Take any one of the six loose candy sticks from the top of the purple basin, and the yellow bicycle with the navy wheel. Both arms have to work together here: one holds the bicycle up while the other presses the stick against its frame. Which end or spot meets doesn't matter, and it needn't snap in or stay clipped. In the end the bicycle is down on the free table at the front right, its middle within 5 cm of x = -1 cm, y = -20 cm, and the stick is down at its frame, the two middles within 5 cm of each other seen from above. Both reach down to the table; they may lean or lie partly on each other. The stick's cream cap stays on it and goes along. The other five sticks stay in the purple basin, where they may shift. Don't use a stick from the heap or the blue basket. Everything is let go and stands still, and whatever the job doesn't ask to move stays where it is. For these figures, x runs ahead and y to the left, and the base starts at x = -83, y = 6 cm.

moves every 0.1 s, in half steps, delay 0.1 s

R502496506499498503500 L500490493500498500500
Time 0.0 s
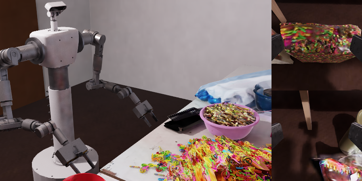C520 R436753615564564457445498416094e318717689 L536776807560570462445501416094e423720883 E500536

R506492513502494506500 L500480486500494500500
R511482528503488512500 L502454467499488498500
R518468538505482518500 L503432453498484497500
R523460550505476523500 L504412437496480498500
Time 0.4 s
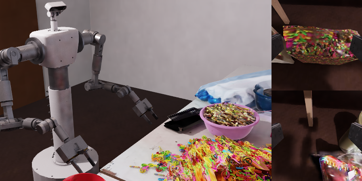C520 R437750619561569462451495413094e321716686 L536768803564569466451502413094e422720875 E500536

R525454553505474526500 L504402430496478498500
R527450556506474527500 L505394425497478495500e519486406
R526450555505474526500 L505398427497478495500e536482424
R527448556505474526500 L506398429499478496500
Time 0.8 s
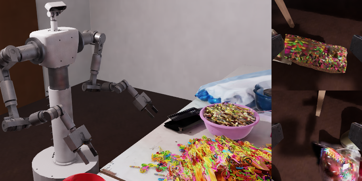C520 R441741630552582475470490405094e335710677 L537747788570567476467501406094e422717852 E500536

R528450558506474527500 L505396425498478497500
R528450558506474527500 L505394425496476498500e548458406
R528448558506472527500 L504394426498476497500e565454417
R527448559506472527500 L508392428499478496500
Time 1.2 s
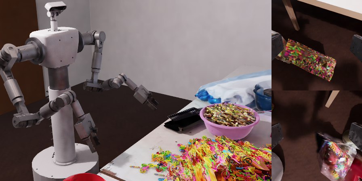C520 R446730642538592487491490401094e353700670 L538725774575566488485500401094e430709831 E500536

R527448559505474526500 L507392426499478498500
R527448556505474526500 L508394428501478497500e612420434
R528448558506472527500 L508392428501478497500e616402433
R525452553504476524500 L510404438502480499500
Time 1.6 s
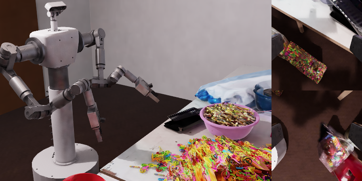C520 R450720654519598497513494401094e371685668 L538702758576565501502499400094e447693815 E500536

R521458546503480519500 L508416447500482500500
R516470532503486515500 L506438462499488498500e560420468
R510482519503492508500e530474521 L506468480502494499500e539450484
R505492511e515490519 L504488492
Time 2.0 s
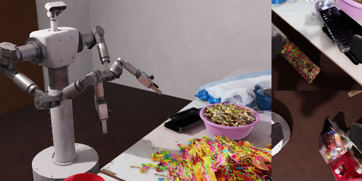C520 R454713662506600500526499404094e383673670 L539686748576564509513499401094e462675804 E500536

R502500506 L504498499
L503504501
L503504501
L501504502
L501504502
hold
B505499500
B510499500
B515498500
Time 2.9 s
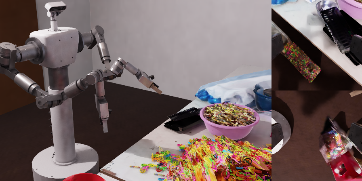C520 R455712663506600501528500404094e385672672 L540686747576564511514500401094e464673803 E500536

B518497500
B519496500
B519496500
B519496500
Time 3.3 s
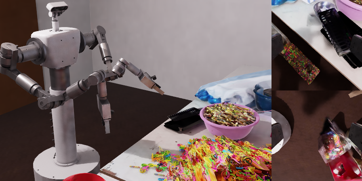C520 R458712660505600501528500404094e388672669 L543686744576564511514500401094e467673801 E500536

B519496500
B519496500
B519496500
B519496500
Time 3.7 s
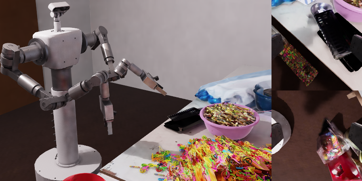C520 R462712656505600501528500404094e392672665 L547686741576564511514500401094e471673797 E500536

B519496500
B519496500
B519496500
B519496500
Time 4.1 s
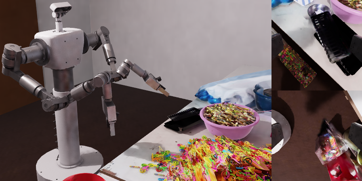C520 R465712653505600501528500404094e396672662 L551686737576564511514500401094e475673794 E500536

B518496500
B518496500
B518496500
B519496500
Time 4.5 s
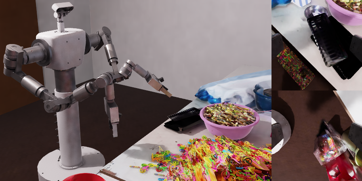C520 R469712649505600501528500404094e399672659 L554686734576564511514500401094e478673790 E500536

B519496500
B519496500
B519496500
B519496500
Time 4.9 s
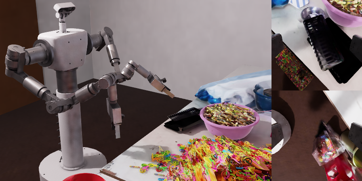C520 R473712646505600501528500404094e403672655 L558686730576564511514500401094e482673787 E500536

B519496500
B519496500
B519496500
B519496500
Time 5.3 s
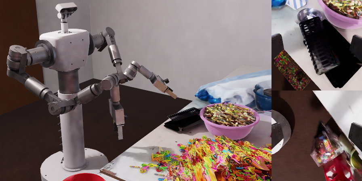C520 R476712642505600501528500404094e407672652 L562686727576564511514500401094e486673783 E500536

B519496500
B519497500
B519497500
B519496500
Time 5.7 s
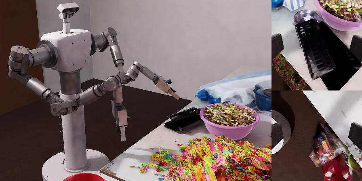C520 R480712639505600501528500404094e411672648 L566686724576564511514500401094e490673780 E500536

B519496500
B519496500
B519496500
B519496500
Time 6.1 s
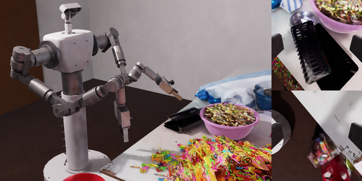C520 R484712636505600501528500404094e414672645 L569686720576564511514500401094e493673776 E500536

B518496500
B518496500
B518496500
B519496500
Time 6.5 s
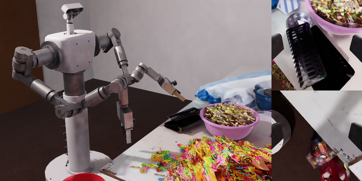C520 R488712632505600501528500404094e418672641 L573686717576564511514500401094e497673773 E500536

B519496500
B519496500
B519496500
B519496500
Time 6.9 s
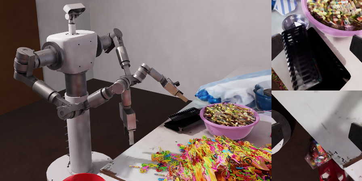C520 R491712629505600501528500404094e422672638 L577686713576564511514500401094e501673769 E500536

B519496500
B519496500
B519496500
B519496500
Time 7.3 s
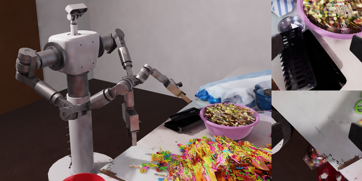C520 R495712625505600501528500404094e426672634 L580686710576564511514500401094e504673766 E500536

B519496500
B519496500
B519496500
B519496500
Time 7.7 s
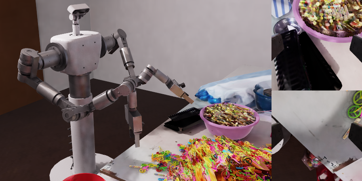C520 R499712622505600501528500404094e429672631 L584686706576564511514500401094e508673762 E500536

B519496500
B519496500
B519496500
B519496500
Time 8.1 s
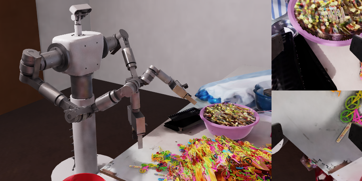C520 R503712618505600501528500404094e433672627 L588686703576564511514500401094e512673759 E500536

B519497500
B518497500
B518496500
B518496500
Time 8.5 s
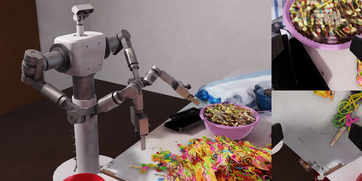C520 R506712615505600501528500404094e437672624 L592686699576564511514500401094e516673756 E500536

B519496500
B519496500
B519496500
B519496500
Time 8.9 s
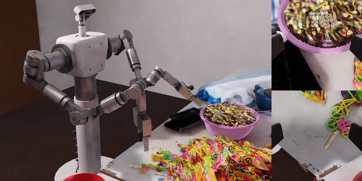C520 R510712611505600501528500404094e440672621 L595686696576564511514500401094e519673752 E500536

B519496500
B519496500
B519496500
B519496500
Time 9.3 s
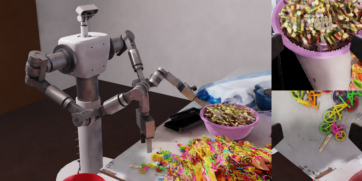C520 R514712608505600501528500404094e444672617 L599686692576564511514500401094e523673749 E500536

B519496500
B519496500
B519496500
B519496500
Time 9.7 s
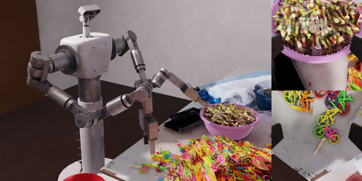C520 R518712605505600501528500404094e448672614 L603686689576564511514500401094e527673745 E500536

B519496500
B519496500
B519496500
B519496500
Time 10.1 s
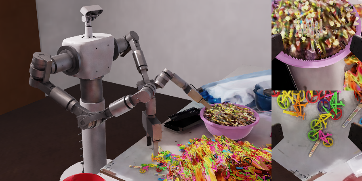C520 R521712601505600501528500404094e452672610 L607686685576564511514500401094e531673742 E500536

B519496500
B519496500
B519496500
B514497500
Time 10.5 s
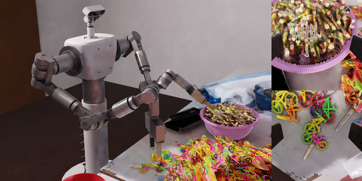C520 R525712598505600501528500404094e455672607 L610686682576564511514500401094e534673738 E500536

B509498500
hold
hold
hold
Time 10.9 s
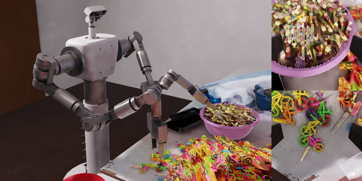C520 R527712596505600501528500404094e457672605 L612686680576564511514500401094e536673736 E500536

hold
R494508502500500500463 L502510499500500500460
R486514504498498501463 L501518497500500500460
R472532509498498501482 L499536496500498500475
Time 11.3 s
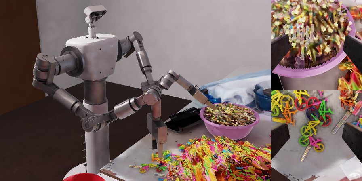C520 R526713596505600501528500404068e456674605 L613686680576564511514499401067e537673737 E500536

R462542511 L500552493500498500490e525506520
R462546511 L504550495500500500495e535504525
R469544508e473542520 L513542501
R482538505e483530521 L516528502
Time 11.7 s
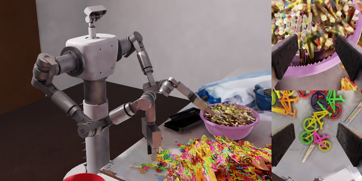C520 R519721598505600501528499404059e451682607 L613696679576564511515499401051e540674740 E500536

R494532502 L518520505
R498522501 L515512505e534490516
R498514501 L508508502e537484516
R500506500 L506504501
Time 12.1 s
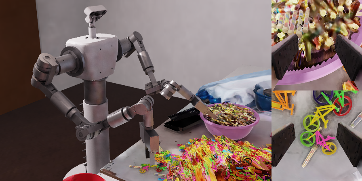C520 R518727599505600501528499404058e448686609 L616701679576564511515499401051e543674742 E500536

hold
hold
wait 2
R500504500 L504504502
R500506500 L509508506
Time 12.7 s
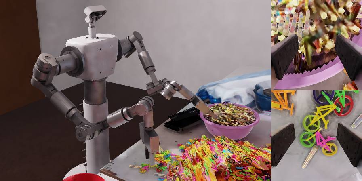C520 R518727599505600501528499404058e448686609 L617700679576564511515499401051e545673743 E500536

R500508500 L517512508
R501510502 L523514506e524492515
R503510501 L529508507e529486515
R502510499 L533500507
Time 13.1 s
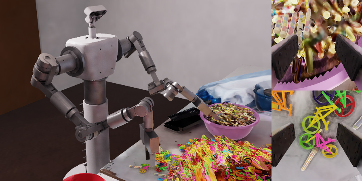C520 R518729599505600501528499404058e448687609 L620703680576564511515499401051e548673745 E500536

R500508500 L527500504
R501508502 L521500503
R501508502 L511500502500500500470
R500510500 L503500501500500500470
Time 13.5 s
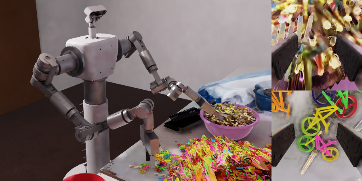C520 R518731599505600501528499404058e447688610 L625703681576564511515499401042e551671746 E500536

R500512500e502506513 L502500499500500500488e512492504
R500512500e500506514 Le513492506
R498506501 L507500503
R498504501 L511502502
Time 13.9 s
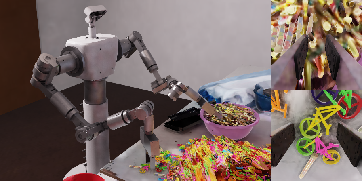C520 R518733599505600501528499404058e447689612 L626703681576564511515499401022e552669746 E500536

R500504500 L517500501
R500506500 L521500503
R500506500 L516504502
R500506500 L508506502
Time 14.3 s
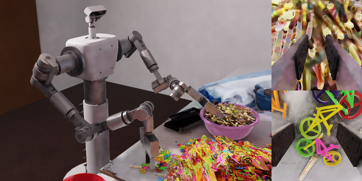C520 R518734599505600501528499404058e447689612 L629703682576564511515499401022e553669747 E500536

R500504500500498500480 L504506502500500500485
R500502500500498500480 L503502501500500500485
R500502500500500500493 L502502499
R500500500500500500494
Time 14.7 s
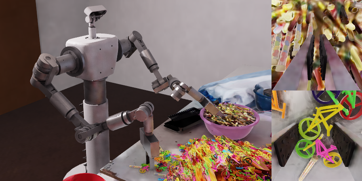C520 R518734599505600501529499404045e446689612 L630703682576564511515499401006e554669747 E500536

R500492500500500500494 L500494500
R500486500500500500504e508494509 L500486500
R500470500e514488507 L500468500
R501456502 L500454500
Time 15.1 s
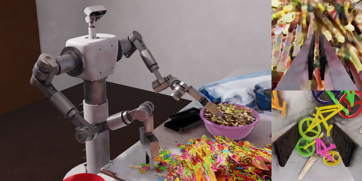C520 R518733599505600501529500404046e447689613 L630702682576564511515499401005e554668747 E500536

R503462501 L502460499
R500472500 L502472499
R500484500 L500486500
R500496500 L501496502
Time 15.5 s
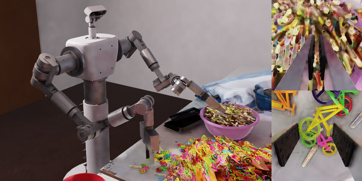C520 R518726599505600501529499404046e450686612 L631695682576564511515499401005e555665746 E500536

hold
hold
hold
L491504497500500500540
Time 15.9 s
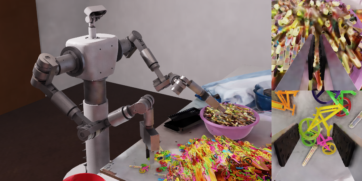C520 R518725599505600501529499404046e450686612 L630694682576564511515499401005e555665746 E500536

L482506495500502500540
L466512491500502500521
L450518490500502500500
L456520488
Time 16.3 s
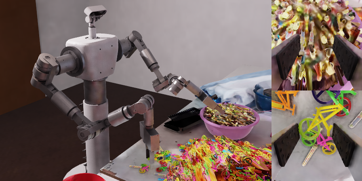C520 R518725599505600501529499404046e450686612 L626695681576564510514499401045e554666746 E500536

L471520493500502500500
L493516497
L510516501
L513510501
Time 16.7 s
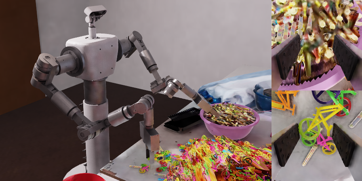C520 R518725599505600501529499404046e450686612 L621699679577564509512499401045e551670746 E500536

L508508502
L504504502
hold
hold
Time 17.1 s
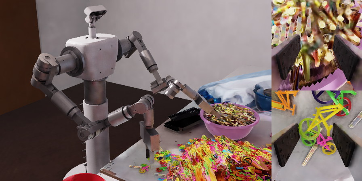C520 R518725599505600501529499404046e450686612 L622700679577564509512499401045e552670746 E500536

hold
L504504502
L508508504
L514512507
L521512510
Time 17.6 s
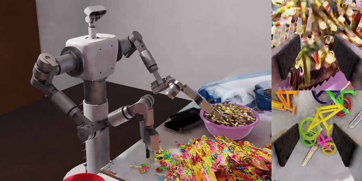C520 R518725599505600501529499404046e450686612 L623701680577563509512499401045e552670747 E500536

L534508509
L544502505
L537500505
L526498502
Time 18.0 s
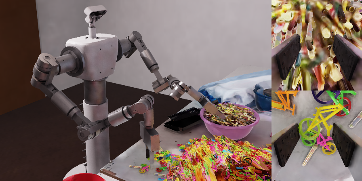C520 R518725599505600501529499404046e450686612 L630703681577564509512499401045e555669748 E500536

L513500501500500500476
L504500502500500500476
L501502502500500500490
L502502499
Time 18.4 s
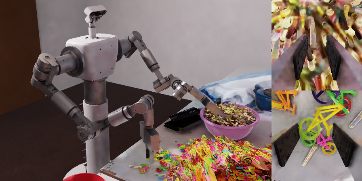C520 R518725599505600501529499404046e450686612 L633703682577564509513499401023e556668749 E500536

L507500500
L510500501
L516500502
L521500503
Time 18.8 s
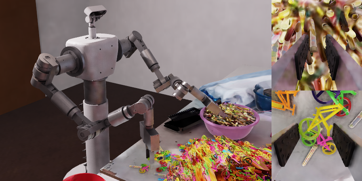C520 R518725599505600501529499404045e450686612 L634703682577564509513499401022e556667749 E500536

L516504502
L510508501
L506506501500500500485
L500502500500500500485
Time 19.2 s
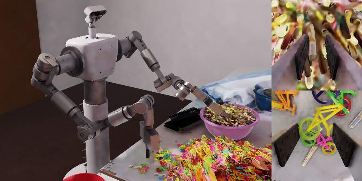C520 R518725599505600501529499404045e450686612 L637703682577564509512499401016e557666749 E500536

hold
L500502500
L503494501
L502486499
L500470500
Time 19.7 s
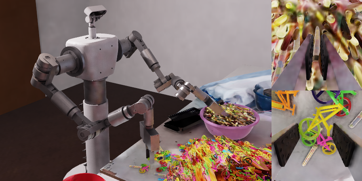C520 R518725599505600501529499404045e450686612 L637703682577564509512499401008e557666749 E500536

L500454500
L500460500
L500470500
L500486500
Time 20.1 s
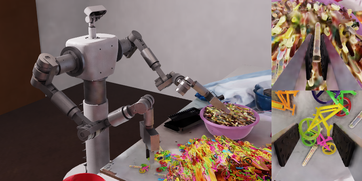C520 R518725599505600501529499404045e450686612 L637695682577564509512499401008e559663748 E500536

L500496500e509492503
Le508494504
hold
hold
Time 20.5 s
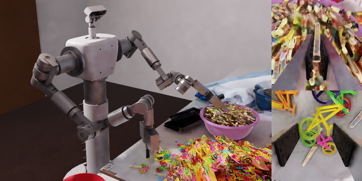C520 R518725599505600501529499404045e450686612 L637694682576564509512499401008e560662749 E500536

hold
R499500503500500500506 L488500496500506500495
R496498505 L476500492500510500495
R488496510 L451496484500522500495
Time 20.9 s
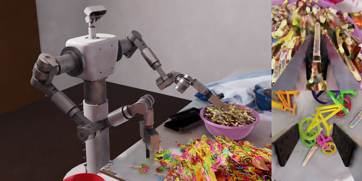C520 R518725599505600501529499404045e450686612 L637693682577563507511498401008e560662749 E500536

R480496518 L425500477499532498506
R475496521 L407504475501538497500
R474496522 L400502472501540497500e472568530
R473496525 L400502472499540498500e463570527
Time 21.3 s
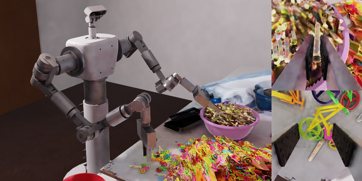C520 R514724602505600501529499404045e448688613 L622692677577562490489498401008e560671756 E500536

R475496524 L403506473499538498500
R473496525 L396506470499542498500
R473496525 L391510469499544498500e457560526
R473496525 L386512465499546498500e442568521
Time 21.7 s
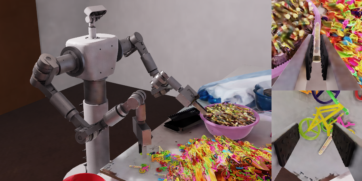C520 R508722607505600501529499404045e446692616 L598692670571560464455499411008e553684763 E500536

R473496525 L375514463497548499500
R474496522 L372514465496550498500
R474494522 L373516464496552498500e448552527
R473494525 L379514465497548499500e434554517
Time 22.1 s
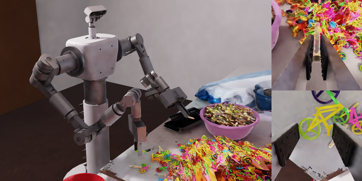C520 R502721612505600500529499404045e443694618 L571694661554558439425499433008e545695769 E500536

R473496525 L380514467497544502500
R473496525 L384514469497544499500
R472496526 L385514468497546499500e457530511
R475496524 L388514468497546499500e445532503
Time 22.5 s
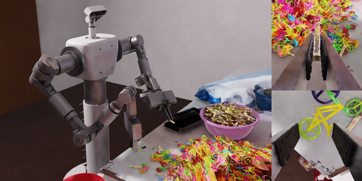C520 R497720617505600500529499404045e441697621 L546697654530556423407499463008e538702772 E500536

R477496523 L384514469497544499500
R477496520 L381516466497546499500
R482496517 L382516463497546499500e472508490
R489498512 L402518464497538499500e454514480
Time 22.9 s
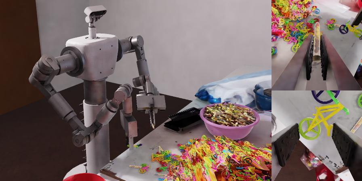C520 R492719622505600501529499404045e440699623 L521700647502555416400500497008e532705773 E500536

R491498508 L413522462498530501500
R493500504 L437526462500520500500
L455528465500514500500e462506479
L470526469500510500500e455510482
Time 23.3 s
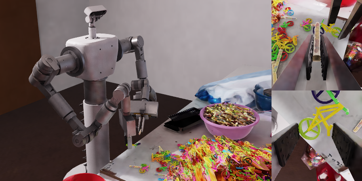C520 R490719623505600501529499404045e439699624 L505706639486554417402501517008e526706769 E500536

L477524472499506503500
L484516479
L490510488
L495504496e482504495
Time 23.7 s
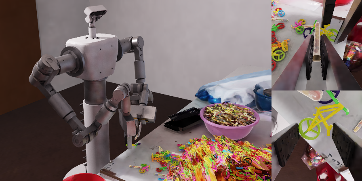C520 R490719623505600501529499404045e439699624 L501710633482554418402500521008e521707767 E500536

Le483504497
hold
hold
hold
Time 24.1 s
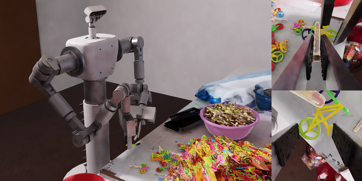C520 R490719623505600501529499404045e439699624 L500710633482554417402500521008e518708766 E500536

L498506497
L496510493
L493516490
L492520488
L493520493e474506498
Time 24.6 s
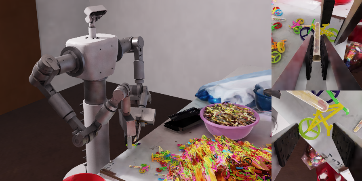C520 R490719623505600501529499404045e439699624 L499712632482554418402500521008e517708766 E500536

L495516496e474506498
L498514497
L499512498
L500512500
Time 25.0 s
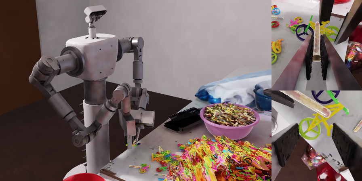C520 R490719623505600501529499404045e439699624 L498715630482553417402500522008e514709766 E500536

L500510500
L500504500
hold
Le491502497
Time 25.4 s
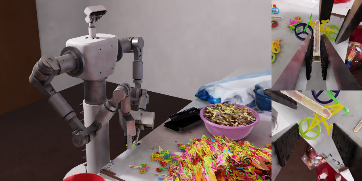C520 R490719623505600501529499404045e439699624 L498716630482553417402500522008e513709766 E500536

Le491502497
hold
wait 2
R500506500 L500506500
R500512500 L498512501502502499500
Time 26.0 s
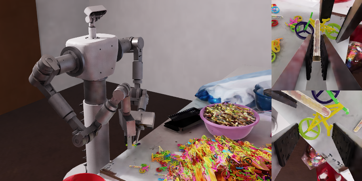C520 R490719623505600501529499404045e439700624 L498717630482553417402500522008e513709766 E500536

R500524500 L500522500504502499500
R500534500 L500530500504500499500
R500540500 L500536500506500498500
R500544500 L500538500506500498500
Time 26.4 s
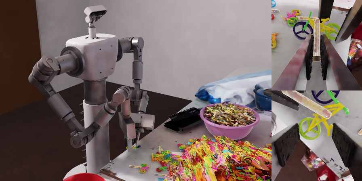C520 R490724624505600501529499404045e436702625 L498722630482556419402500522008e512710767 E500536

R498540501 L500532500e484504501
R498534501 L500530500503500498500e481504500
R497526499 L500524500
R499518498 L500516500
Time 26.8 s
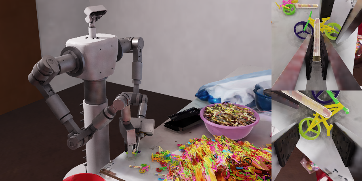C520 R490732624505600501529499404045e431705627 L498729630482559421402501522008e510710767 E500536

R500514500 L500512500
R500510500 L500508500
R500504500 L499504498
hold
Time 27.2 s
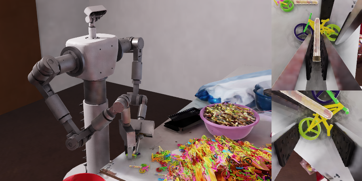C520 R490734624505600501529499404045e430706627 L498731630482559421402500522008e510711767 E500536

hold
hold
R500500500500500500515 L500500500500500500514
R500500500500500500515 L500500500500500500514
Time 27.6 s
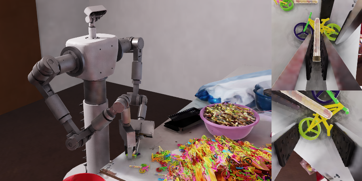C520 R490734624505600501529499404050e430706627 L498732630482559421402501522013e510711767 E500536

R500500500500500500505
hold
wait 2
R500492500 L501492504
R500482500 L503484508
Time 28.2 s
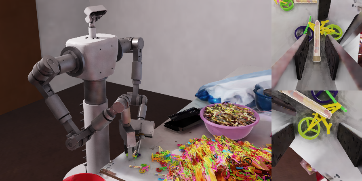C520 R490734624505600501529499404060e430706627 L498731630482559421402501522022e510711768 E500536

R501460497 L505464523
R501440494 L507448536
R505418489 L515430562
R506406484 L521418582
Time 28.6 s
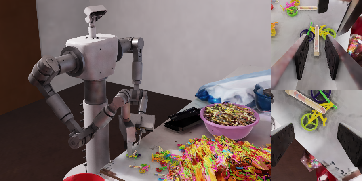C520 R490725622504600500529499404060e435702625 L500722637482559421402500522022e511711770 E500536

R506428484 L516438564
R505452489 L509464539e503502508
R502480496 L504482517e493502500
R502496499 L501496504
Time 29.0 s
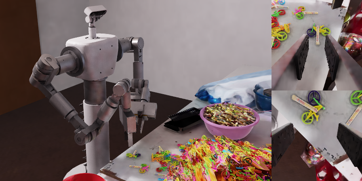C520 R491712620505600500529499404060e443695620 L503711648483559421402501522022e515712773 E500536

hold
hold
hold
hold
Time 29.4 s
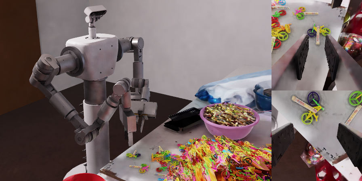C520 R491711620505600500529499404060e444694620 L503710649483559421402501522022e515712773 E500536

hold
hold
hold
hold
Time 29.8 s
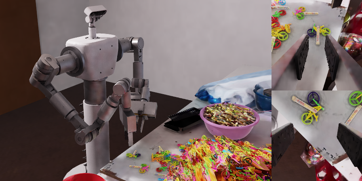C520 R491711620505600500529499404060e444694620 L503710649483559421402501522022e515712773 E500536

hold
hold
hold
hold
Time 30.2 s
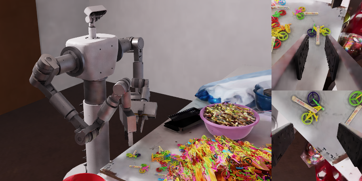C520 R491711620505600500529499404060e444694620 L503710649483559421402501522022e515712773 E500536

done
